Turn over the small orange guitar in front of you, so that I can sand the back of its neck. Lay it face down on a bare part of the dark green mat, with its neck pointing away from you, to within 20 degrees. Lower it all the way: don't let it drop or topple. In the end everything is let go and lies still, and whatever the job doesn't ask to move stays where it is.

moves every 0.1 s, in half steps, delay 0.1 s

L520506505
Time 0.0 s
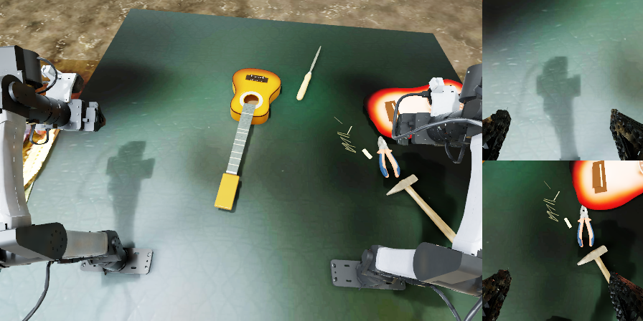C561 R603641344503587548600500494094 L403641356505588547600498494094

L539510511
L564518519
L573520523502498501500
L565520526
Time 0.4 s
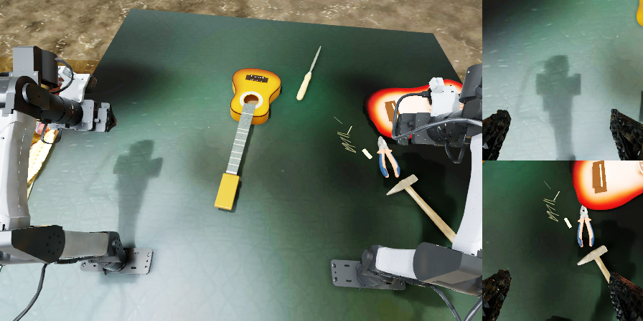C561 R603641344503587548600500494094 L413644358508589545599497489094

L562520529504492502500
L562522533502490501500
L570524535502492501500
L550518530503490499500
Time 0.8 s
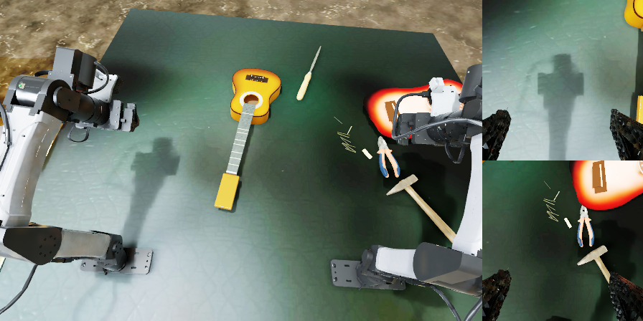C561 R603641344503587548600500494094 L425647361508589545599498487094

L550518530504490500500
L555520530504490500500
L571524533504494502500
L555522528504494502500
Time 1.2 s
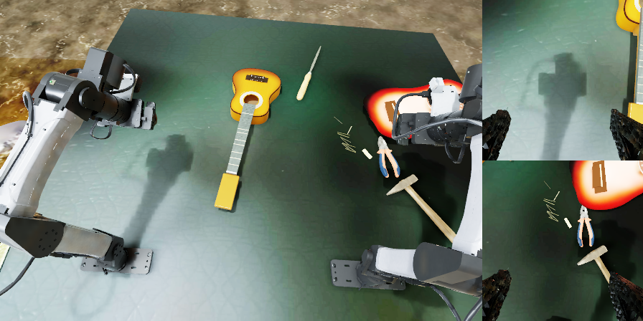C561 R603641344503587548600500494094 L436651364508589545599498487094

L553518529504492502495
L558514531506492501495
L572518536506494501500
L557508533507494499500
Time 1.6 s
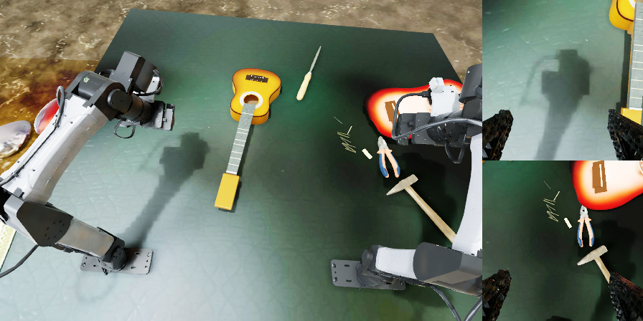C561 R603641344503587548600500494094 L446656367507590543599499486090

L556502535510494498500
L560498537510494498500
L576504540510496498500
L562506533507496499500
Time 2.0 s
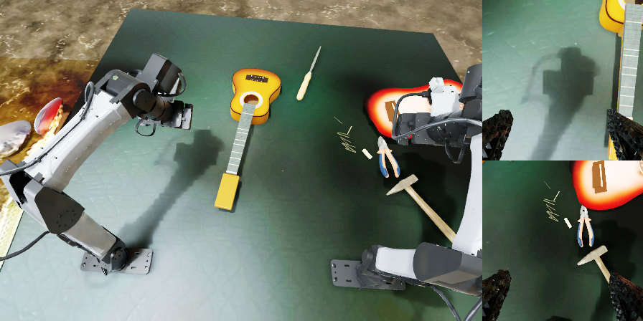C561 R603641344503587548600500494094 L456659370507590543599499486090

L558510531507496499500
L561508535507496499500
L575510538507498499500
L561510530507498499500
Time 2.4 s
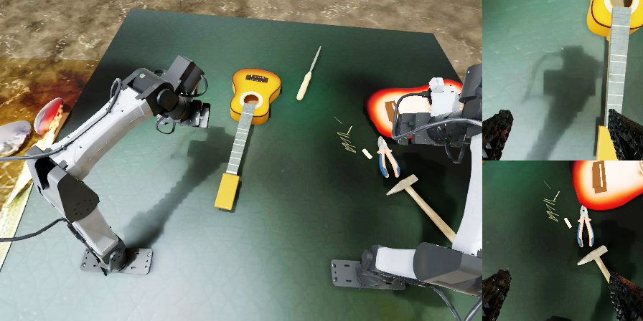C561 R603641344503587548600500494094 L467663374507590543599499485090

L559514530507496499500
L560516532507496499500
L576518540507498499500
L560516532506498501500
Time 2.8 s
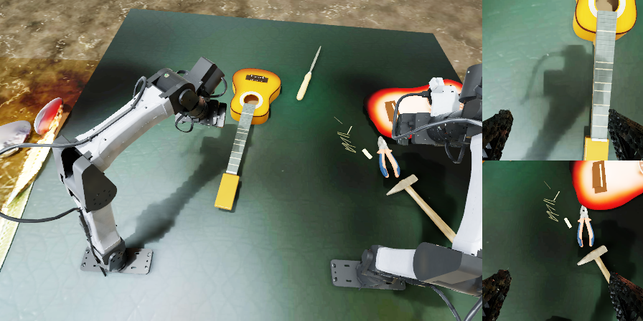C561 R603641344503587548600500494094 L477667378508590544599499484090

L555522532506498501493
L555522532505500503493
L567526540506500501500
L555524530
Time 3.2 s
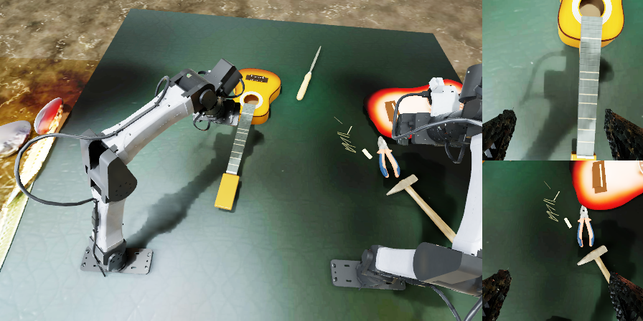C561 R603641344503587548600500494094 L488672383509589545598499482084

L542530523503500504500
L531526522
L530522526503500504500
L525524521
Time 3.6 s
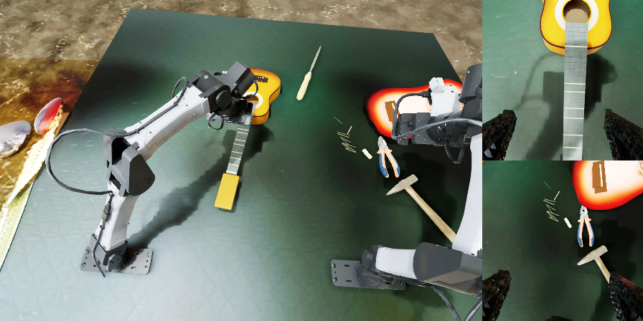C561 R603641344503587548600500494094 L494676387510589545598499481084

L520524514502502505500
L511518505501502507500
L507516504499502506500
L505516507
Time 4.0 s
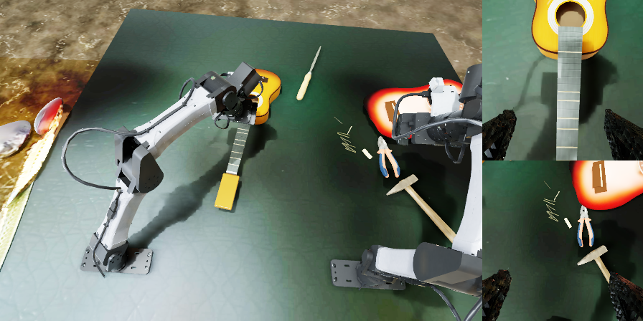C561 R603641344503587548600500494094 L497679389510589545598498480084

L504520509501502507500
L503524508499502506500
L504524509502504505500
L505520512502504505500
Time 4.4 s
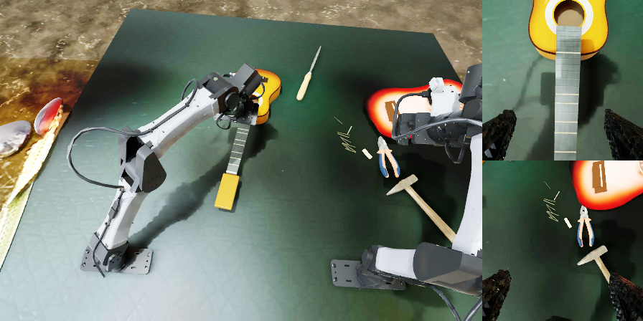C561 R603641344503587548600500494094 L498681389510589544598499480084

L504514511
L503516508
L501512507
L502508505
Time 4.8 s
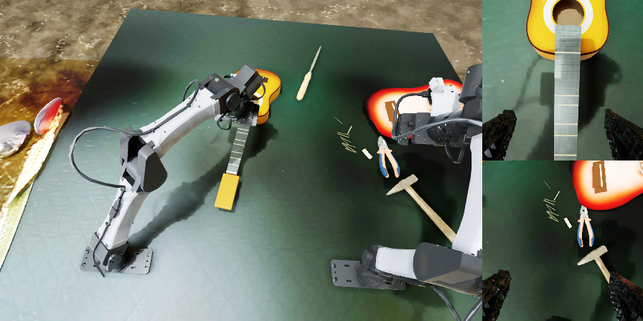C561 R603641344503587548600500494094 L498682390510589544598500480084

L501508507
L501508507
L501508507
L501508507
L501508507
L501506507
L502508505
L502506505
L501506507
L501506507
L501504507
L501504507
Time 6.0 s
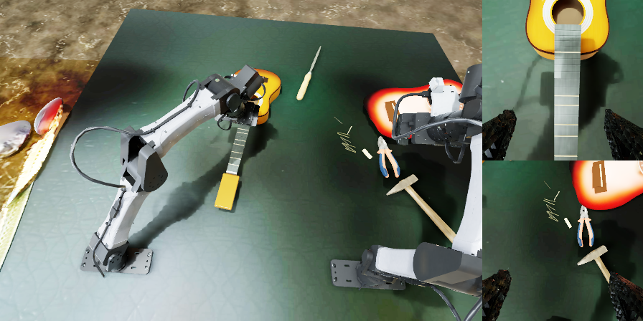C561 R603641344503587548600500494094 L498683390509589544598500479084

L501502507
L501502507
L502502505
L502502505
L501502507
L501502507
L501502507
L501502507
L500502504
L506514510502500501488
L510526512502500501488
L516548521501500503494
L518566527
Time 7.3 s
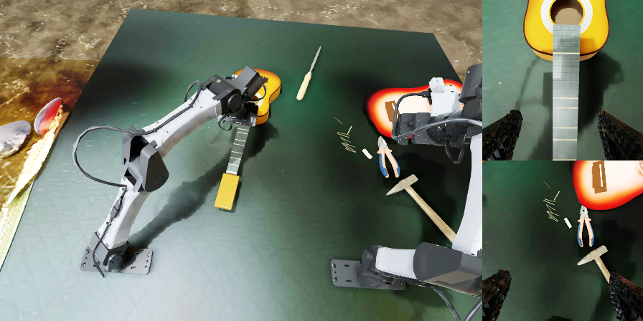C561 R603641344503587548600500494094 L500685391510589544598500479072

L518578536
L515580541
L513550533
L508546538
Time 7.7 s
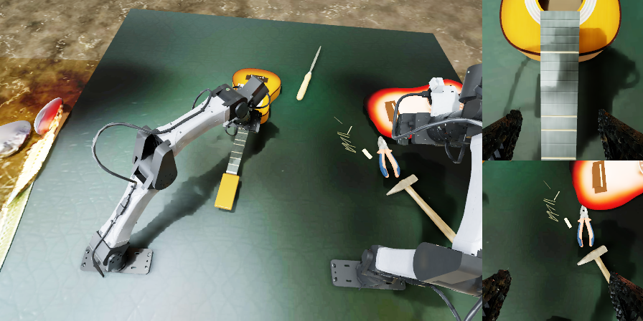C561 R603641344503587548600500494094 L503700394508590543598502478072

L506544541
L504542540
L504544538
L503536530
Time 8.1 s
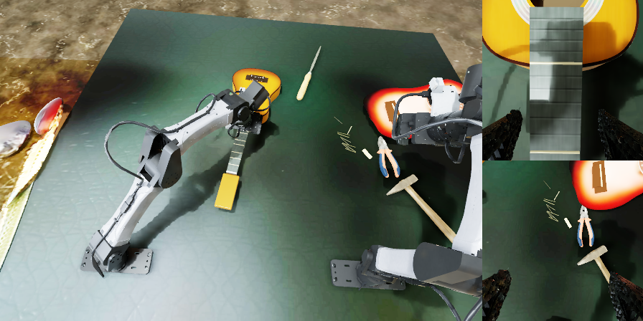C561 R603641344503587548600500494094 L503706398508590543598502478072

L505526530
L504522527
L503514521
L500514518
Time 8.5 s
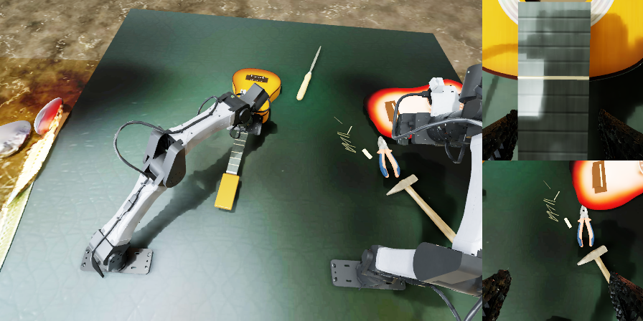C561 R603641344503587548600500494094 L504710401508589544598502478072

L499514515
L501516516
L499516515
L498512513498500499491
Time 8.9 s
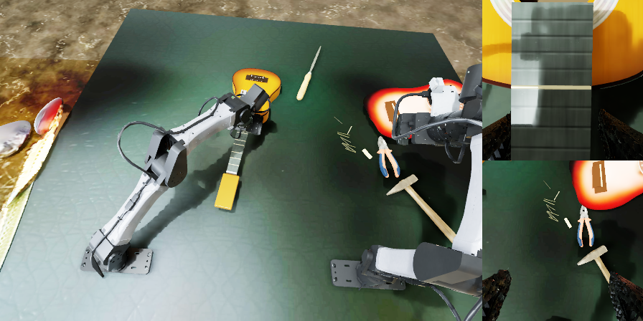C561 R603641344503587548600500494094 L505712402508589544598502478072

L497508510498500499491
L496504509498500499495
L492506503
L493508501
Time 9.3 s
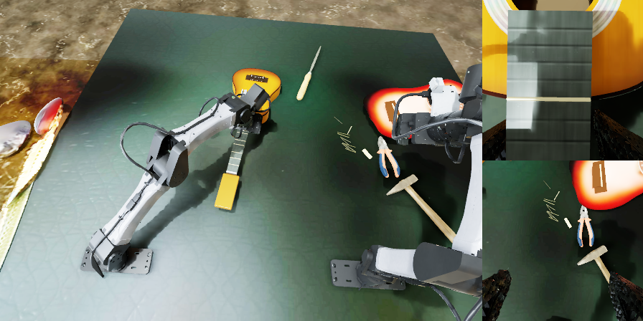C561 R603641344503587548600500494094 L505712404509589545598501479064

L493508501
L492504498497500501490
L491500496497500501490
L493500496497500501460
L493500496497500501460
L495496497498502499460
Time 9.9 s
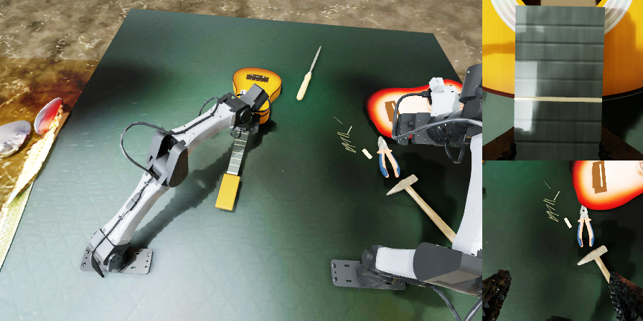C561 R603641344503587548600500494094 L505713404508589545598501479040

L497496496498502499460
L497496496498502499460
L497496496
L497496496
L497496496
L497496496
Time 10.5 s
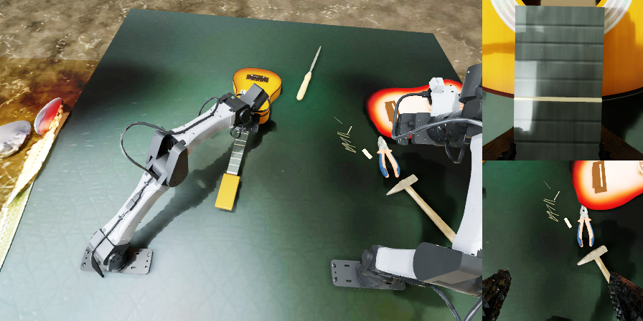C561 R603641344503587548600500494094 L505713404508589545598501479040

L497496496
L497496496
L497496496
L497496496
L497496496
L497496496
L497496496
L497496496
L497496496
L497496496
L497496496
L497496496
L497496496
L497496496
L497496496
L497496496
L497496496
L497496496
L497496496
L497498496
L497496496
L496476496
L496454496
L492424489499504502490
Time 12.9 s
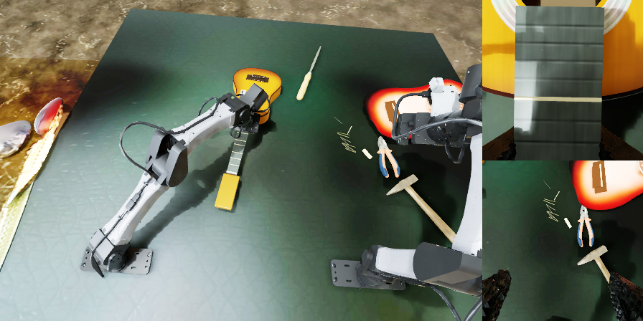C561 R603641344503587548600500494094 L504712403508590543598502478040

L488398487504506502490
L490390493509506500490
L492372489517514502490
L487346480520524505490
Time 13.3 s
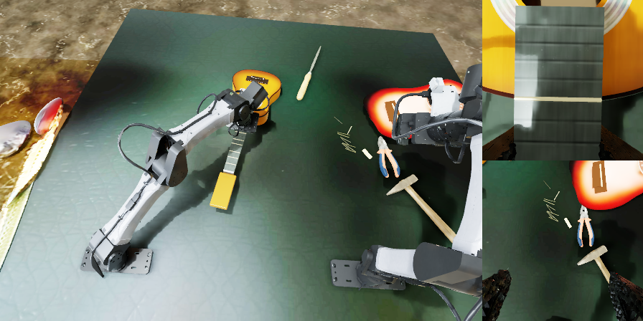C561 R603641344503587548600500494094 L501708400506592540596505474040

L490352484521522504490
L498348495525520499490
L512354499532528498490
L520354496536538500490
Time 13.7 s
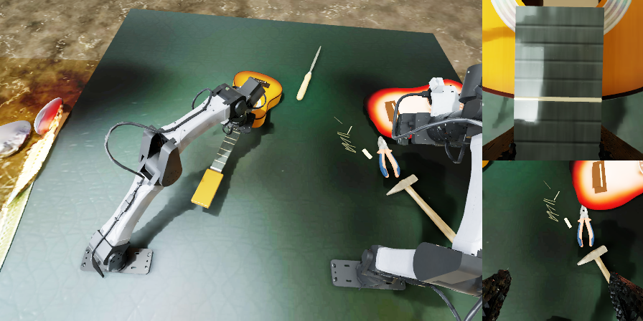C561 R603641344503587548600500494094 L498703395503593536592512463040

L522360504537530494490
L536360513541534494490
L541366521544538493490
L544368524546544494490
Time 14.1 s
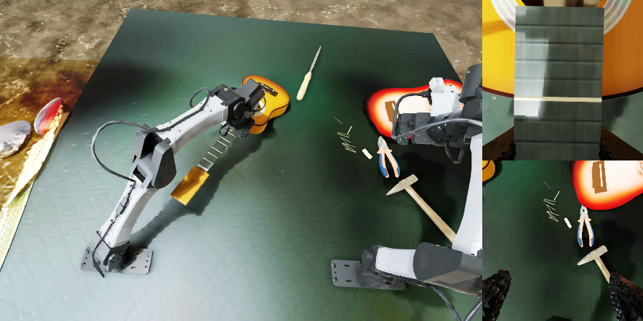C561 R603641344503587548600500494094 L497700390503593535582518445040

L546362525547548495490
L541364530546534489490
L544364529546536489490
L545364527547538490490
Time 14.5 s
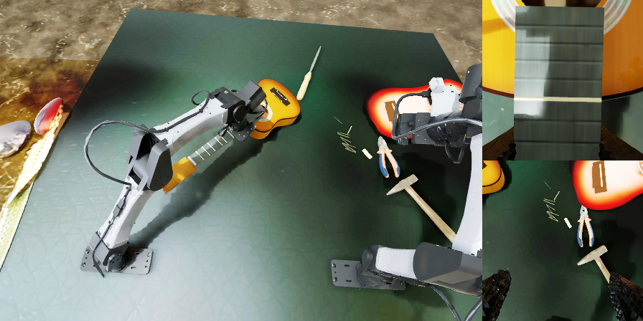C561 R603641344503587548600500494094 L499698388505592538566525429040

L540366531546528485490
L545364527546534485490
L548362524546538485490
L546366528543530481490
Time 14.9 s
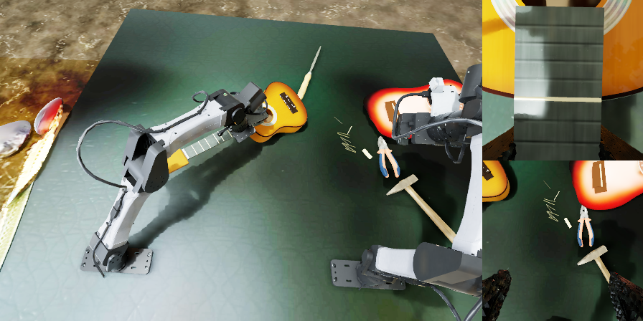C561 R603641344503587548600500494094 L500696387509590542548533419040

L550364525545534482490
L554362522547538483490
L551364523544530479490
L553364520544534479490
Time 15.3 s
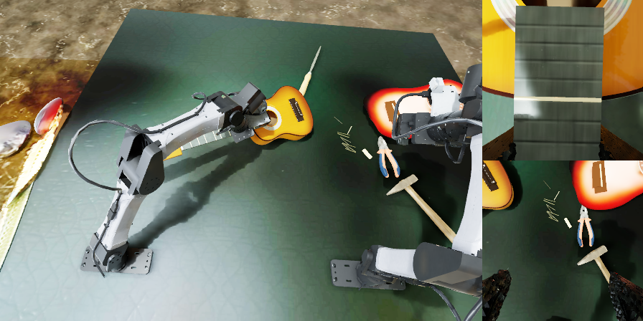C561 R603641344503587548600500494094 L501694386512589545533539414040

L557362520547540479490
L552366521542530474490
L556364517544536475490
L562364515544542475490
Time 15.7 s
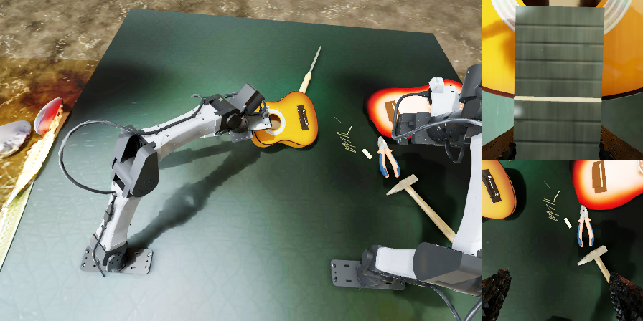C561 R603641344503587548600500494094 L502692386517586548517545413040

L559366516540534473490
L564364510541538471490
L567366505541544471490
L563370505536536469490
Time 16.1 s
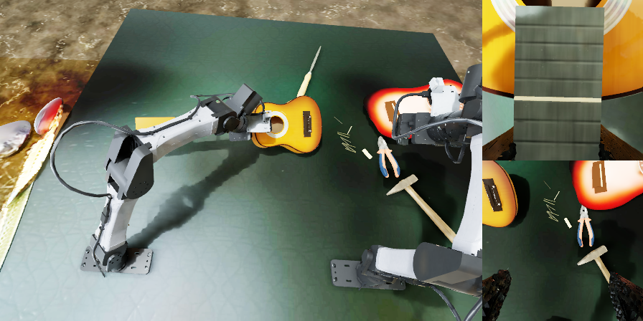C561 R603641344503587548600500494094 L504690386523583552501553415040

L568368503538542468490
L572368500539548466490
L566370502535538466490
L568366498538544465490
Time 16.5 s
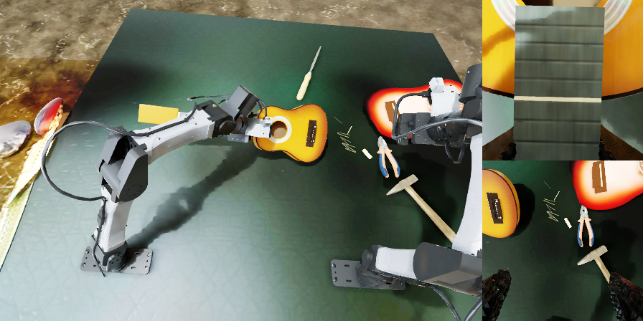C561 R603641344503587548600500494094 L506689385532580551485558420040

L561368504533532465490
L564366498536538464490
L567364496538546463490
L562368497533538461490
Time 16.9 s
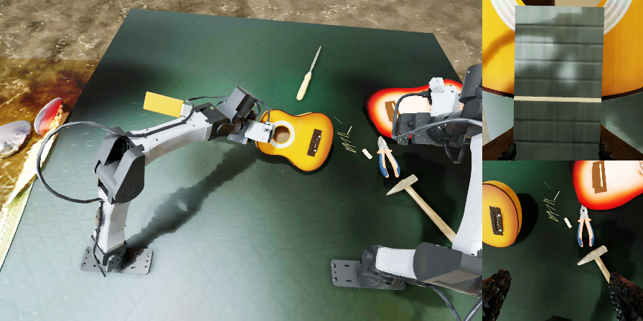C561 R603641344503587548600500494094 L510687383542576550472563428040

L565366495535544462490
L560368496530534462490
L564366494534540459490
L564364488535546457490
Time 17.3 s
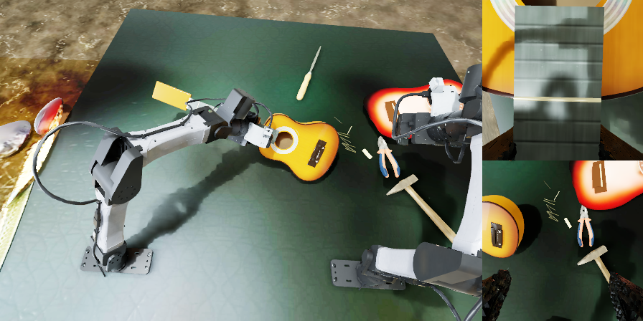C561 R603641344503587548600500494094 L513687382549573547463567435040

L558364491532540458490
R496504503501500503500 L563364487532544458490
R496504503 L556364490528534458490
R492508507500500504500 L559364485530542457490
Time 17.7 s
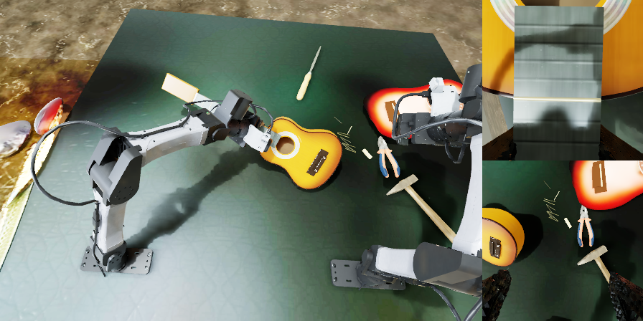C561 R603641344503587548600500494094 L516686380559569542455571446040

R492508507 L553364488528534458490
R480520517501498512500 L555362483530542454490
R481518515502498510500 L551364488527532455490
R468526524503498517500 L555364480528542454490
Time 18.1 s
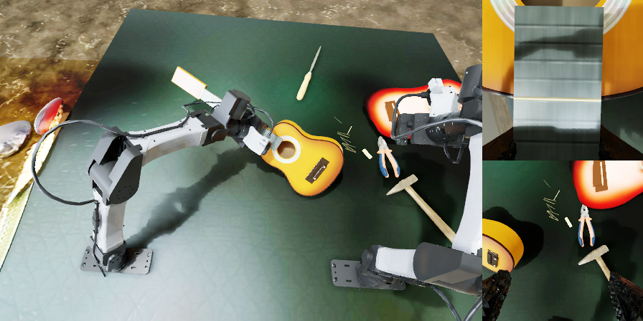C561 R602643345502588547600502494094 L519686378567565536451575455040

R474514521504498513500 L550364485524534456490
R459526533506496523500 L555364476526542453490
R447536543507496530500 L559364471528548449490
R453532537504496527500 L554366478525540450490
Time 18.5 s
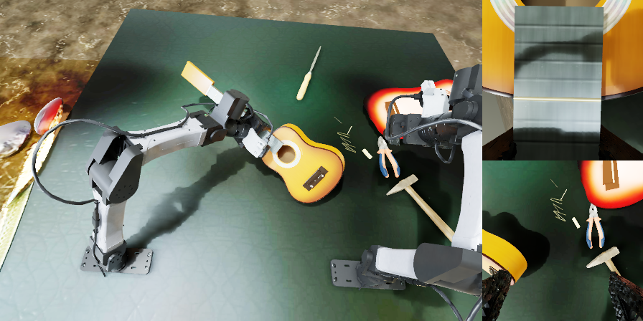C561 R598648348495588547599509494094 L521685375574561529448578466040

R465516529506496519500 L548366484521532453490
R460518536508498524500 L549370482520534452490
R445538544506496532500 L550374476521542450490
R441542542505494534500 L548380475521542450490
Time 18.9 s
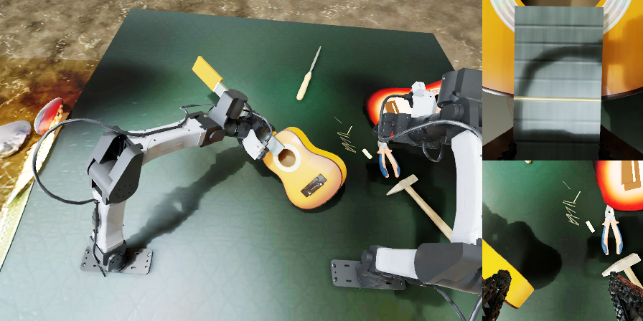C561 R592654352484586548598521495094 L524681373582554521450584478040

R436540548507494539500 L552388468519548449490
R432538555508494542500 L552398463518552451490
R439532550508494538500 L547410465514548453490
R436532553507494539495 L546416462514550453490
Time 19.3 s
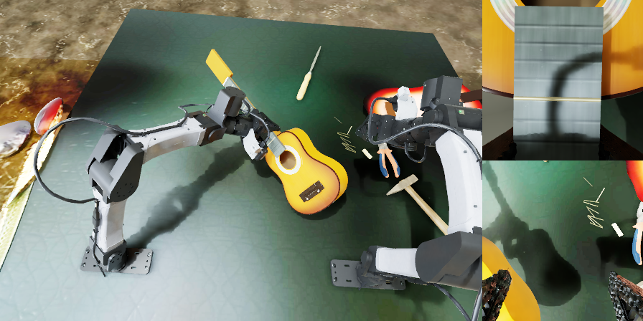C561 R586660357471583548594534497094 L528679370588546510455589488040

R430532555509494545495 L545414460515554452490
R440524544508494538500 L539410466513546455490
R437528545508494542500 L538410461512550454490
R430524550508494547500 L538408459513556451490
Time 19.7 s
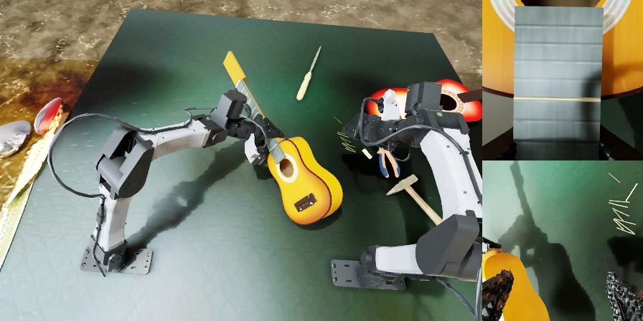C561 R577667363456575550586551498090 L531681365593537494462593498040

R439518541507492539500 L533404465512548454490
R433522545507492544500 L530412463510550453490
R429520547511492550500 L525420459509552455490
R439514537508492542500 L521420466506546461490
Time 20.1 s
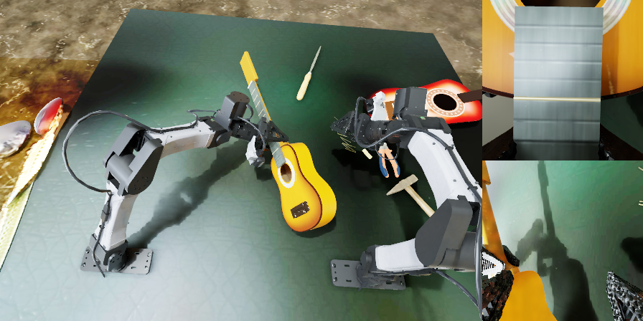C561 R571672368444566550576564500090 L535681363594528481473596506040

R436514539508490547495 L518430464505544462490
R430506546512490551495 L514436462504546464490
R421512546512488557500 L514442462504546466490
R419514545510488561500 L512450463503544468490
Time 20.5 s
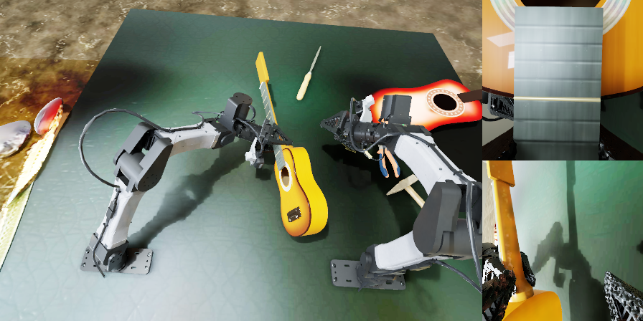C561 R562678374431553550561579501085 L537682360593519469484598511040

R421498546512488564500 L506456465502538474490
R424486545517488564500 L505460467501534476490
R445472530516488548500 L504452473499528479490
R450464524518488545500 L503454477499524484490
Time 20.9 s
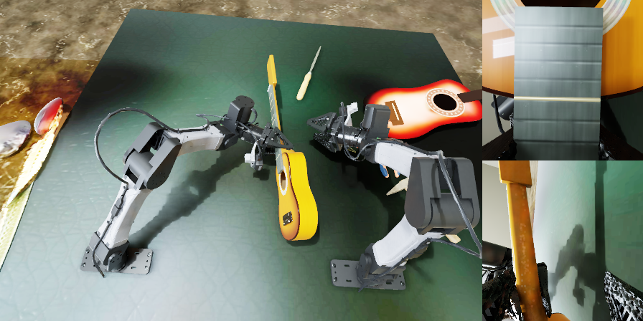C561 R552684380419532549537593501085 L538683358591513461492599514040

R453460521519488543500 L503462481497520487490
R454474515515488541500 L503468481496518491490
R457482505511488537495 L502476483496516491490
R463474502511490532495 L503482486495516493490
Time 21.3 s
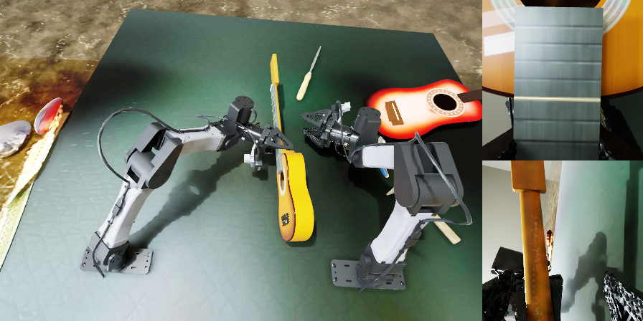C561 R547683385414512549517598505082 L538683357590511458495599515040

R468470502513490529500 L503486486494514495490
R472476497511492523500 L503490486493514496490
R478482496509492518500 L502494487493512496490
R481480497511492514500 L502500487493512496490
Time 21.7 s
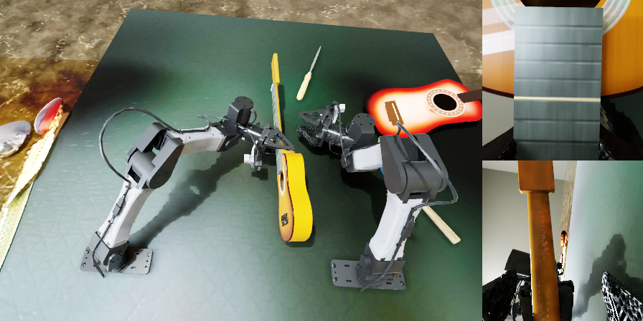C561 R544681386412503548507599507081 L538683357590510458497599515040

R483484498509494513500 L502506487495512497490
R485488499508494511500 L502508487494512499490
R485488499507494508500 L502508487494512499490
R488486501509496504500 L501508489494512499490
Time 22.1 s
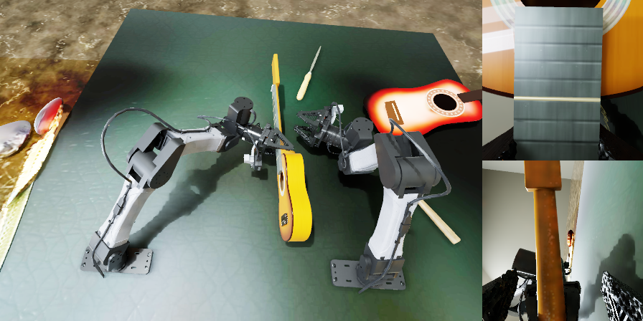C561 R543681386412498547502600508081 L538683357590509457497599515040

R490486502508496502500 L502506487494512499490
R490490502506496501500 L502506487496512498490
R490492502506496501500 L500504487496512498490
R490492502506496501500 L500504487496512498490
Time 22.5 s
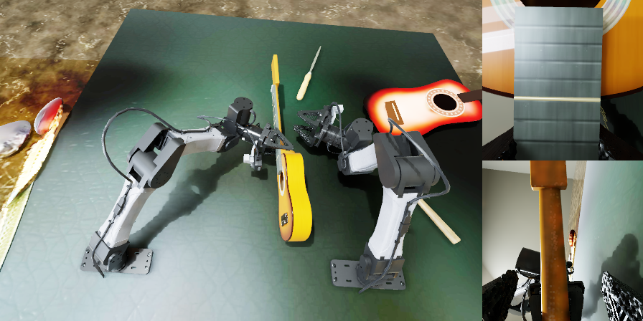C561 R543680386412497547501600508081 L538683358590509457497599514040

R490492502506496501500 L502504487496512498490
R490492502506496501500 L500504487496512498490
R490492502506496501500 L500504487496512498490
R490492502506496501500 L502504487496512498490
R490492502506496501500 L502504487496512498490
R490492502509496500500 L502504487496512498490
R493494501507498499500 L502504487496512498490
R496498500 L502506487496512498490
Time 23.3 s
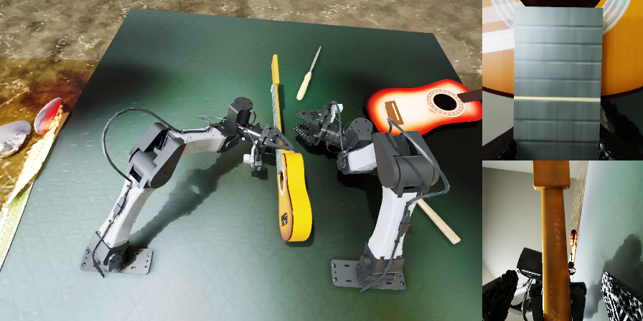C561 R542679386411496546500599510081 L538683358590508457498599514040

L500504487496510500490
L497504487497508501490
L497504487497508501490
L497504487497508501490
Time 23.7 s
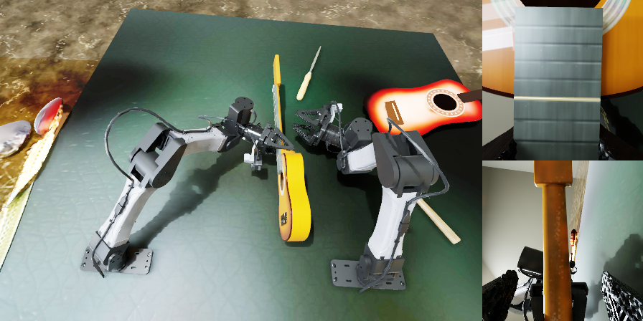C561 R542679386411496546500599510081 L538684358589508456499599514040

L497504487496506500490
L497504487496506500490
L497504487497506501490
L497504487496506503490
L499506488496506503490
L499506488495506502490
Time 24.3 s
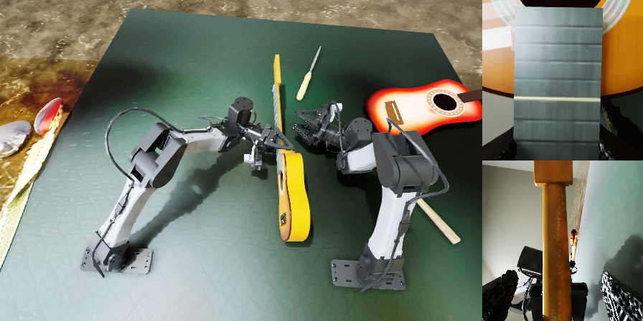C561 R542679386411495546501599511081 L538683357589507455499599515040

L499506488495506502490
R488496505500498500487 L499506488496506503490
R479490512503496499487 L499506488496506503490
R459488520503496499493 L499506488496506503490
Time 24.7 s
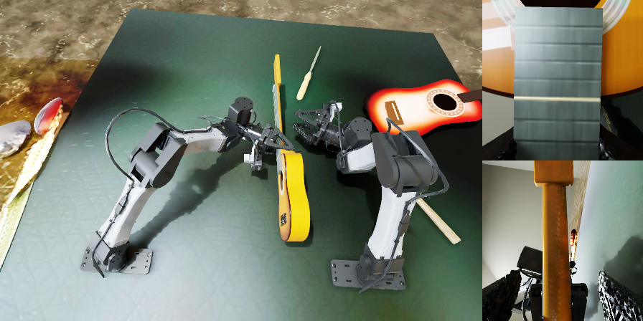C561 R540678386411494545501599514068 L538683357589507455500599515040

R452494525501496498500 L499506488494506504490
R459506524 L499506488494506504490
R469514527492504498500 L499506488496506504490
R479516528489508499500 L499506488496506503490
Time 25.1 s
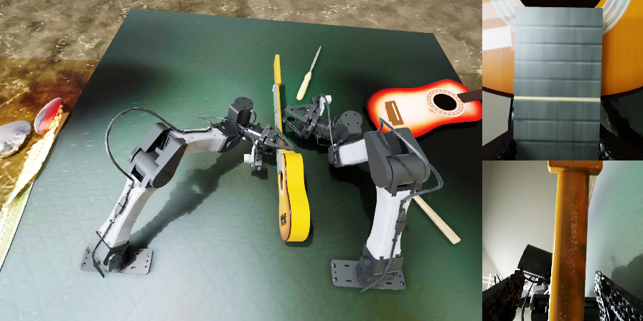C561 R532675388408493539500598519068 L538683357589507455500599515040

R482516527489508499500 L499506488495506502490
R483514525489508499500 L499506488494506504490
R488514523489508499500 L499506488496506503490
R495514520489508499500 L499506488496506503490
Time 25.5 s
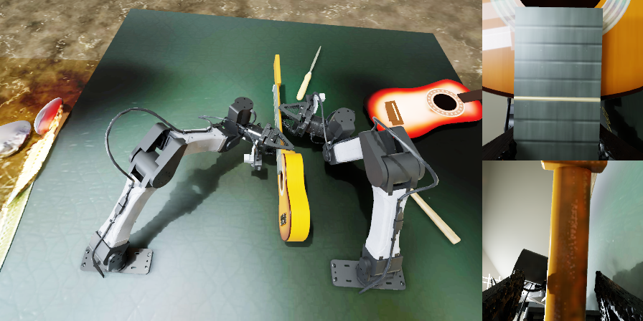C561 R527675390408493539500598519068 L538683357589507455500599515040

R496514521489508499500 L499506488496506504490
R495514520489508499500 L499506488494506504490
R490514520489508499500 L499506488494506504490
R491514518489508499500 L499506488494506504490
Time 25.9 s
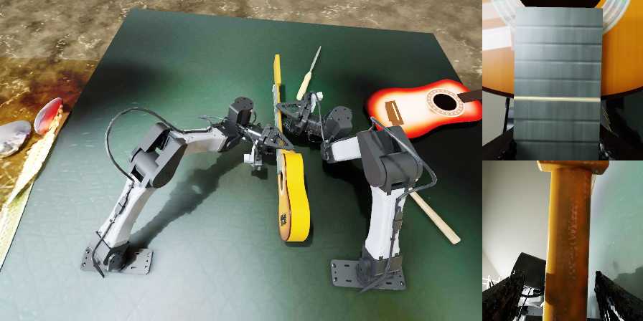C561 R526675391408493539501598518068 L538683357589507455500599515040

R496514516491508500492 L499506488496506503490
R504514515491508500492 L499506488496506503490
R506514514491508500495 L498506490496506504490
R504510513491506500500 L499506488494506504490
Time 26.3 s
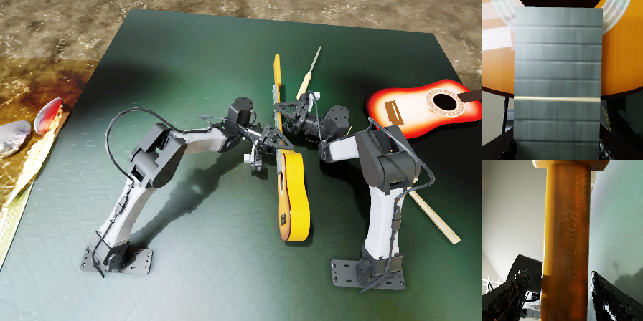C561 R525675392408494540501598518060 L538683357589507455500599515040

R504510513491506500500 L499506488494506504490
R505510512491506500500 L499506488494506504490
R505512512491506500490 L499506488496506503490
R505512512491506500490 L499506488496506503490
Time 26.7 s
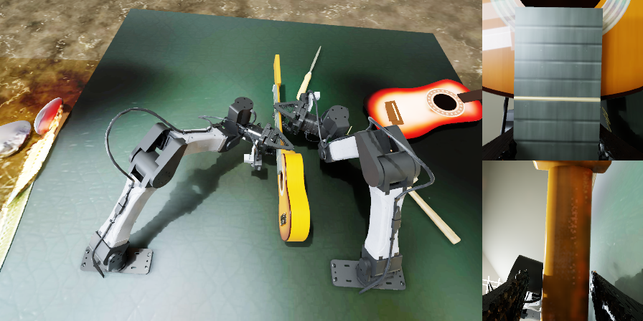C561 R525675392408493540501598518056 L538683357589507455500599515040

R505512512491506500494 L499506488496506503490
R505512512491506500500 L498506490494504504490
R505510512491506500500 L499506488494506504490
R504510509491506500500 L498506490496504504490
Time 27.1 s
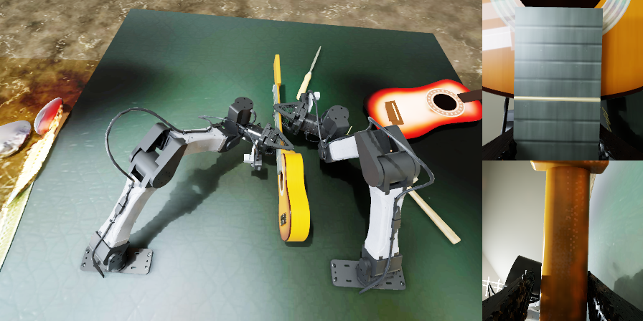C561 R525676393409494540501599517050 L538683357589507455500599515040

R505508507494504499460 L498506490496504503490
R504506506496504500460 L498506490496504504490
R503502504496502500463 L498506490494504504490
R503502504496502500463 L498506490494504504490
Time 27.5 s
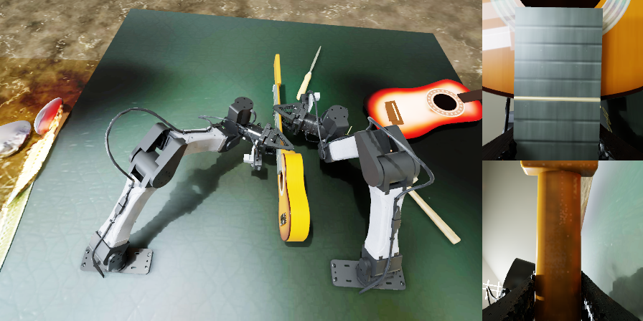C561 R525676393409495541501599516037 L538683357589507455500599515040

R503504504496502500463 L498506490494504504490
R503502504 L498506490496504504490
R503502504 L498506490496504504490
R503502504 L498506490494504504490
R503502504 L498506490494504504490
R503502504 L498506490494504504490
R503502504 L498506490496504504490
R503502504 L499506488496504504490
R503502504 L498506490494504504490
R503502504 L498506490494504504490
R503502504 L498506490494504504490
R503502504 L498506490496504504490
R503502504 L498506490496504504490
R503502504 L498506490494504504490
L498506490494504504490
L498506490494504504490
L499506488496504504490
L499506488496504504490
L499506488494504504490
L499506488494504504490
L499506488494504504490
L499506488496504504490
L499506488496504504490
L499506488496504504490
L499506488494504504490
L499506488494504504490
L499506488494504504540
L499506488496504504540
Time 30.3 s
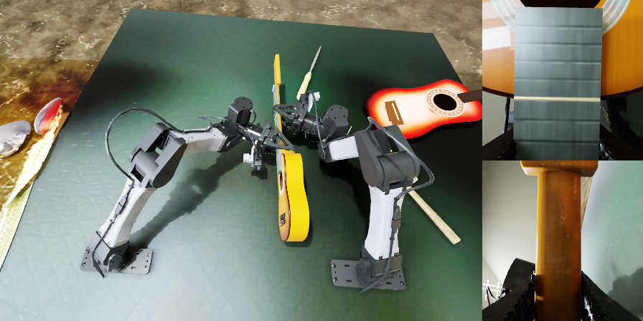C561 R525678394410496542503599514038 L538683357588507454500599515061

L501506489496504504534
R497488492 L503506495496500504500
R496484489504494504490 L504506497496500504500
R496484489504494504490 L504506497496498504500
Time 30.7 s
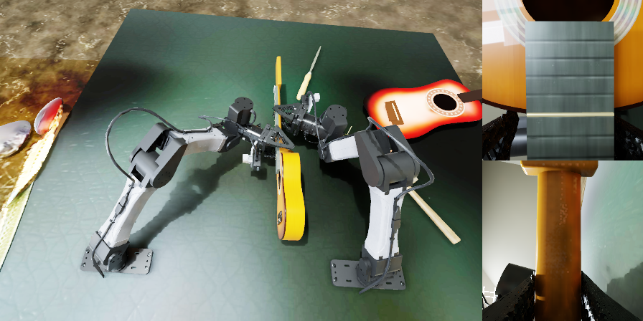C561 R525679395410498544504599513038 L538683356588506452501599515079

R496484489504494504490 L504506497496498504500
R496484489504494504490 L487504509496498504500
R496484489504494504490 L468504520496498504500
R496484489504494504490 L443500529496494504500
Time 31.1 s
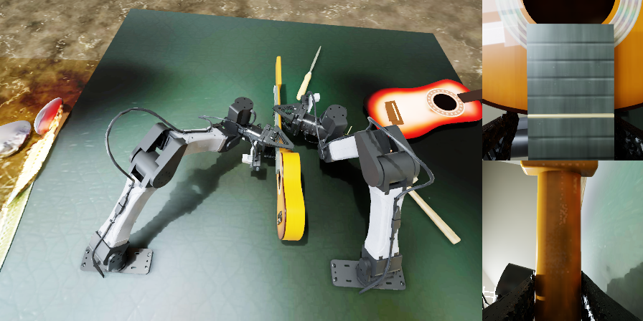C561 R525679395410498544504599513038 L537683356587506451502599515079

R496488489503496504490 L421498541495488506500
R497492492 L419490540495486506500
R495496493500498496490 L419462536499476502500
R490498493501500489490 L418448530503466499500
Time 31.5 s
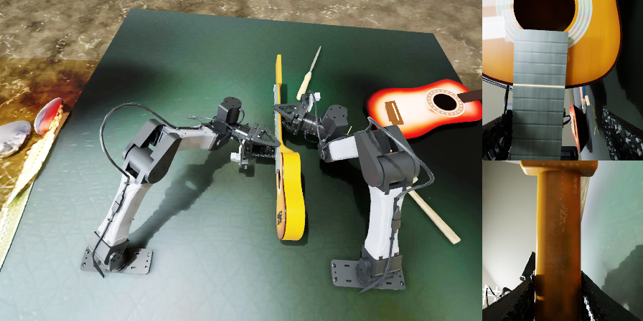C561 R525677394410496544503599514038 L525687362589507456497599511079

R491498496500500487490 L437452522504468497500
R483498494501502476490 L443444529506458496500
R472492493504504466490 L441442533508450497500
R464492496504506455490 L427440530505440498500
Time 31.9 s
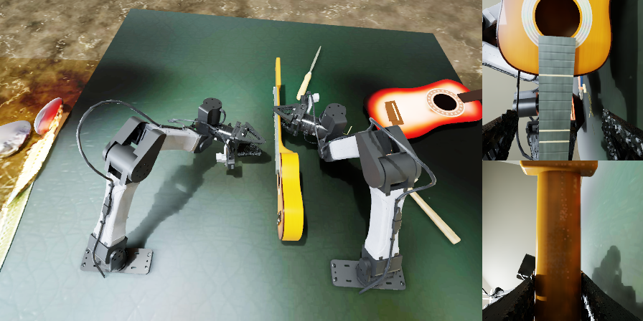C561 R524680394411505545511599511038 L514686362594508468495599509079

R462498499505508449490 L419430536508436497500
R469508504502510447490 L418426535509436496500
R475516505502510447490 L417428532509438496500
R485514504501508453490 L429438529507448495500
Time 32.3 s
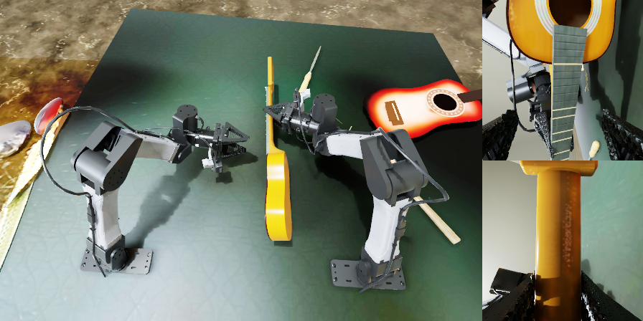C561 R518681395416524549533594510038 L501680362599509492492599509079

R487510500504504457490 L427440526506452496500
R486504497504502460490 L420442521504454497500
R481498497507500459490 L411442513504456497500
R483486494511496470490 L435452514504464497500
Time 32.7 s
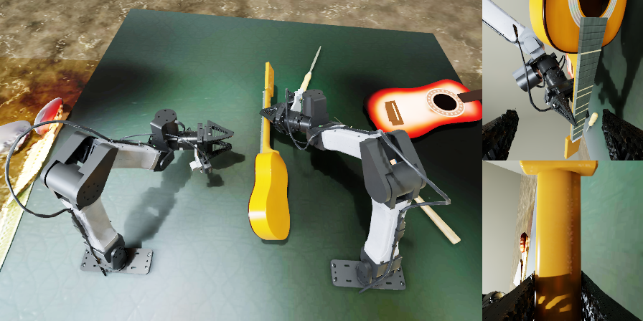C561 R517687396425542551551586503038 L490673362599508509491599510079

R483488494511494470490 L435458510501470498500
R484492496510496467490 L428464504496472500500
R479492498510494462490 L411462500496470500500
R479488496510492471490 L432466502496476500500
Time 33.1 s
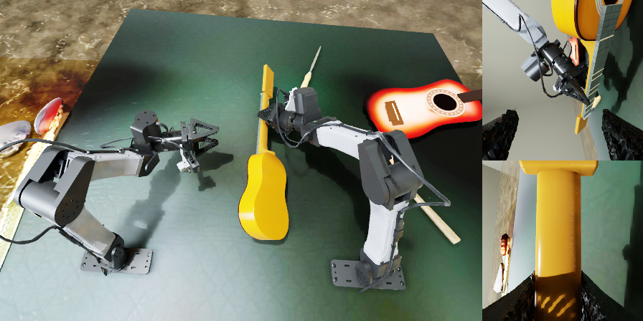C561 R515689396433553553562578501038 L479666362598507520491599512079

R482500500507494468490 L436472495493480501500
R485518504504496462490 L432478488490484502500
R483520503503494463490 L434482485490486502500
R479536503501494458490 L444480483493492501500
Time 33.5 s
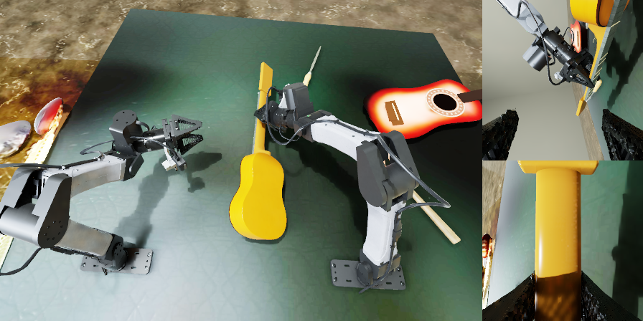C561 R513688397442561554573569500038 L469661362596506528490599512079

R483552503497496452490 L454488479493496501500
R487564504495496444490 L466500483490496502500
R487568503495496439490 L479502485493498501500
R494572504496496437490 L490504488495498502500
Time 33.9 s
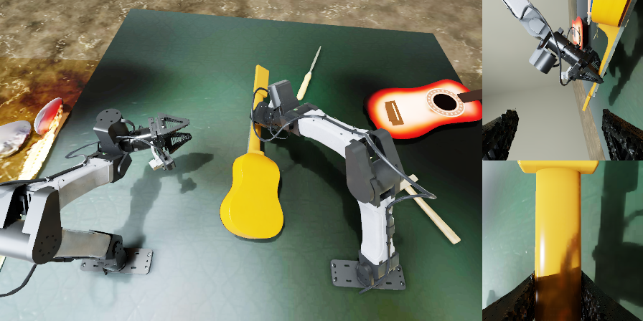C561 R510695399460575553587550495038 L464659361596506528491599510079

R499574502494496436490 L493504492495496502500
R504576500493494438490 L492504494496494500500
R509572500493492443490 L491502496497494501500
R511564496495490448490 L491500496497494501500
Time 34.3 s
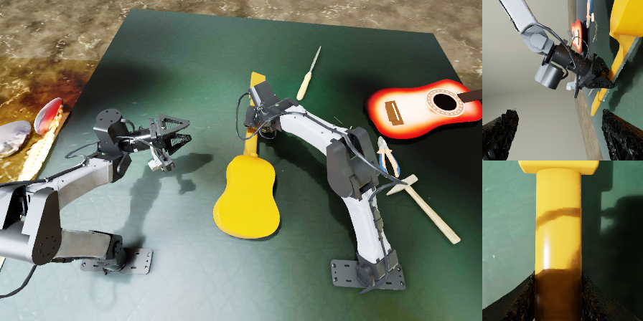C561 R509704400481584550595528489038 L464659360596507527490599509079

R510546494496488460490 L491500496
R508540493496486464490 L491500496
R506538492495484466490 L491500496497494501500
R502542492494484468490 L491500496
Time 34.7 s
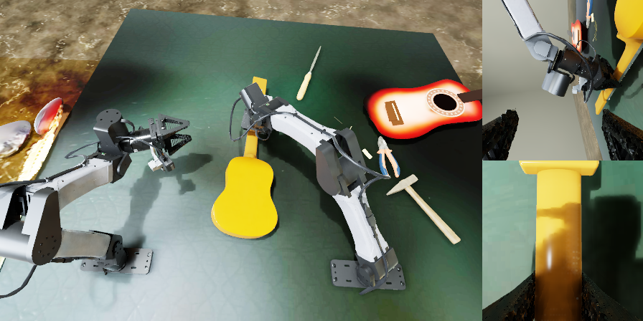C561 R510707400491587549597518487038 L464659360596507527490599509079

R502540492494484468490 L491498496497494501500
R502536492494482472490 L491498496
R502536492495482470490 L491498496
R503538490493482470490 L491498496
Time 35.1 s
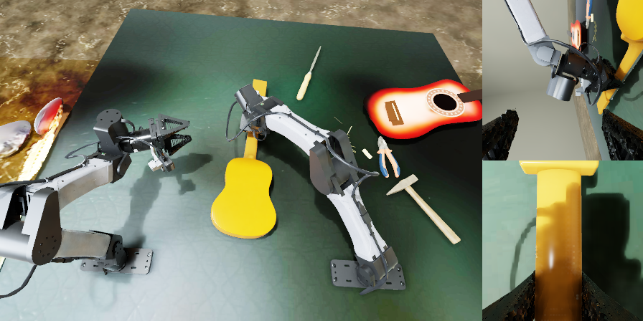C561 R511710401497588547598511485038 L464659360596507527490599509079

R501534489494482472490 L491498496
R501528489494482477490 L492498498
R503522490496480480490 L492502498
R500522491496480482490 L492502498
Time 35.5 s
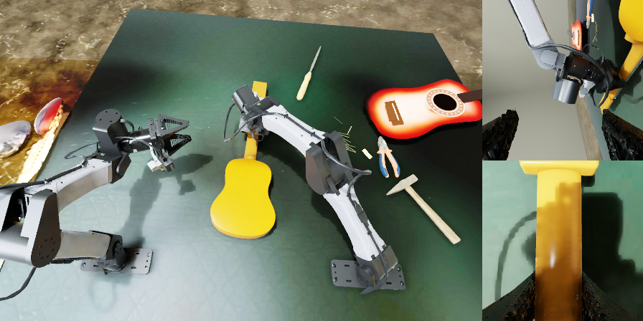C561 R511711401501588547599507485038 L464659360596507527490599509079

R498522490496480482490 L492502498
R498522490496480482490 L492502498
R498522490496480482490 L492502498
R498522490495480484490 L492502498
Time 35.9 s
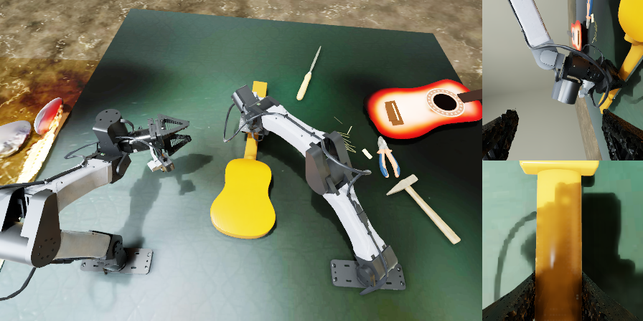C561 R511711401502588547599506485038 L464659360596507527490599509079

R498522490495480484490 L492502498
R500520491495480484490 L493500501
R500518491496480485490 L496502504
R497516492496480485490 L497502505
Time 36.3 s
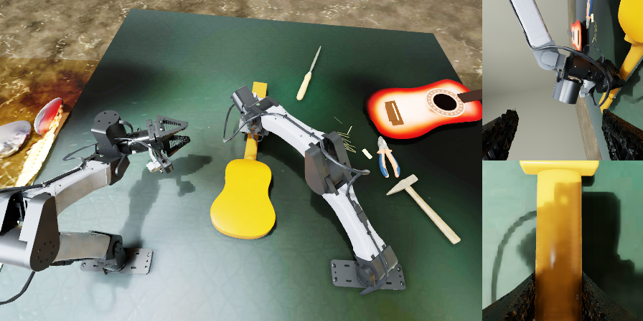C561 R511712400502589546599505485038 L464659359596507528490599509079

R497516492496480485490 L499502506
R497516492496480485490 L499502506
R499516493496480487490 L497502505
R499516493496480487490 L499502506
R499516493496480487490 L499502506
R499516493496480487490 L499502506
R499516493496480487490 L499502506
R499516493496480487490 L499502506
R499516493496482487490 L497502505
R499510493497482487490 L498502504
R502502496500486491490
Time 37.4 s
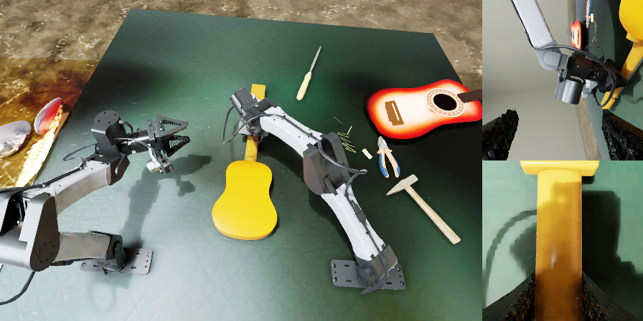C561 R510714399504589545599502488038 L464659359596507528490599509079

R503496499501488494490
R504496500501490494490
R504496500501490494490
R504496500501490494540
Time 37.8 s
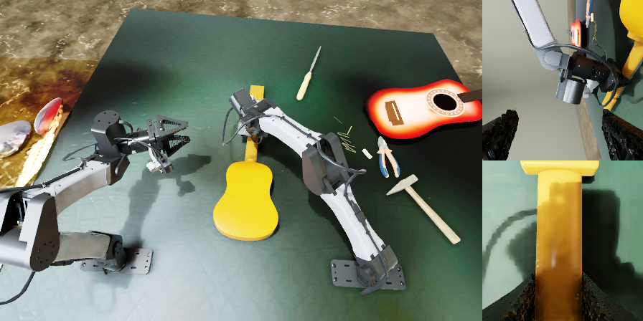C561 R510714399504589545599502489037 L463659359596507528490599509079

R504496500501490494540
R504496500501490494540
R504496500500494496510
R504498500501498498505
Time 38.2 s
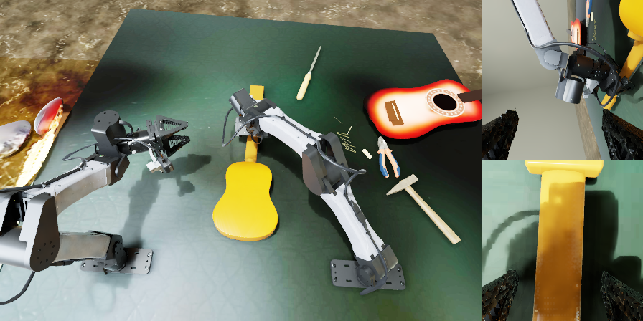C561 R510714399504589545600499494083 L463659359595507529490599508079

R504496500
R504496500
R504496500
R504482493
R504470484
R504444470
R501418458
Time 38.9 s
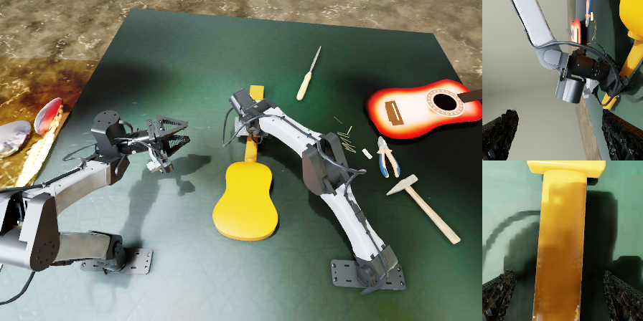C561 R510714398504590544600499494084 L463659359595507529490599508079

R501390449
R504374444
R511382443500506500500
R516398445499508497500
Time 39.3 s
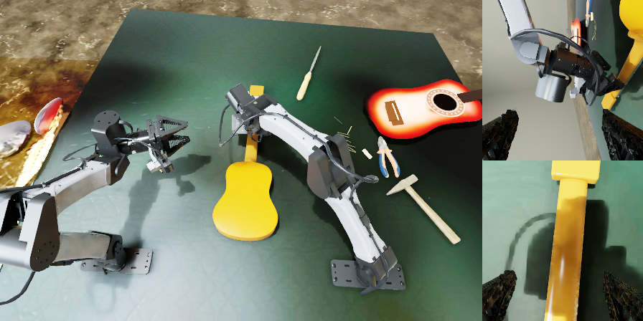C561 R508699392501589546600500497084 L463659359595507529490599508079

R518422455497508496500
R515432465498508499500
R516442477502508501500
R516448486504508502500
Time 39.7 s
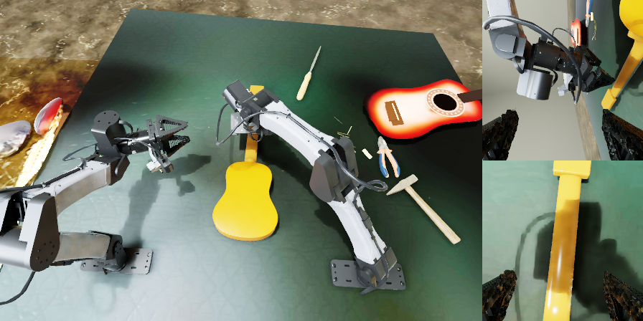C561 R508693387504590543600497497084 L463659359595507529490599508079

R513452493505508503500
R510458494505508503500
R510462494504508504500
R507462495504508504500
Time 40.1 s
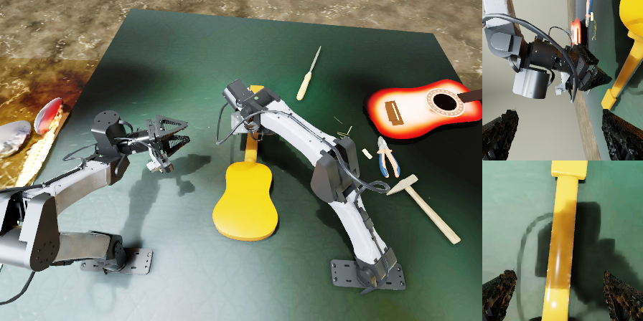C561 R509692386504590544600497497084 L463659359595507529490599508079

R507462495504506504500
R510462494503506504500
R509462496504506504500
R507462495504506504500
R507462495504506504500
R510462494503506504500
R508462493503506504500
R507462495504506504500
R506460496504506504500
R506460496504506504500
R507462495504506504500
R506462496504506504500
R506462496504506504500
R507462495504506504500
R506462496504506504500
R507462495504506504500
R507462495504506504500
R507462495504506504500
R507464495504506504500
R507464495503506504500
R509464496503506504500
R507462495504506504500
R507464495504506504500
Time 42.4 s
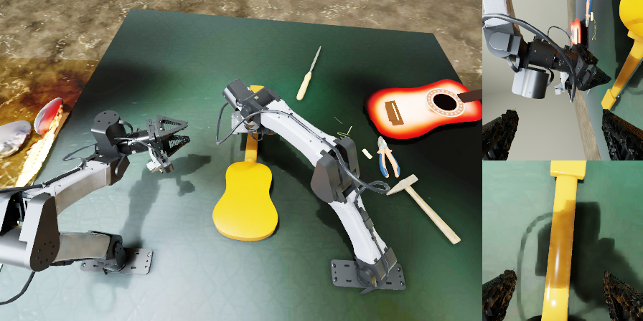C561 R509692386504590544600497496084 L463659359595507529490599508079

R507466495504506504500
R507466495504506502500
R509466496503506504500
R507466495503506504500
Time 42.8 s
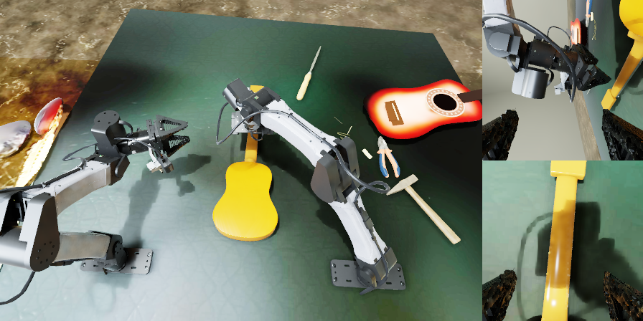C561 R509691386504590544600497496084 L463659359595507529490599508079

R507466495504506504500
R506466496504506504500
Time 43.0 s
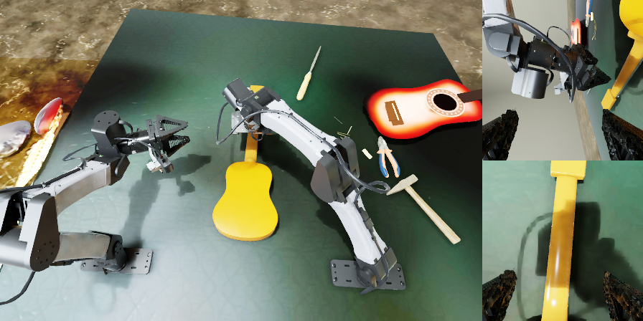C561 R509691386504590544600497496084 L463659359595507529490599508079

done
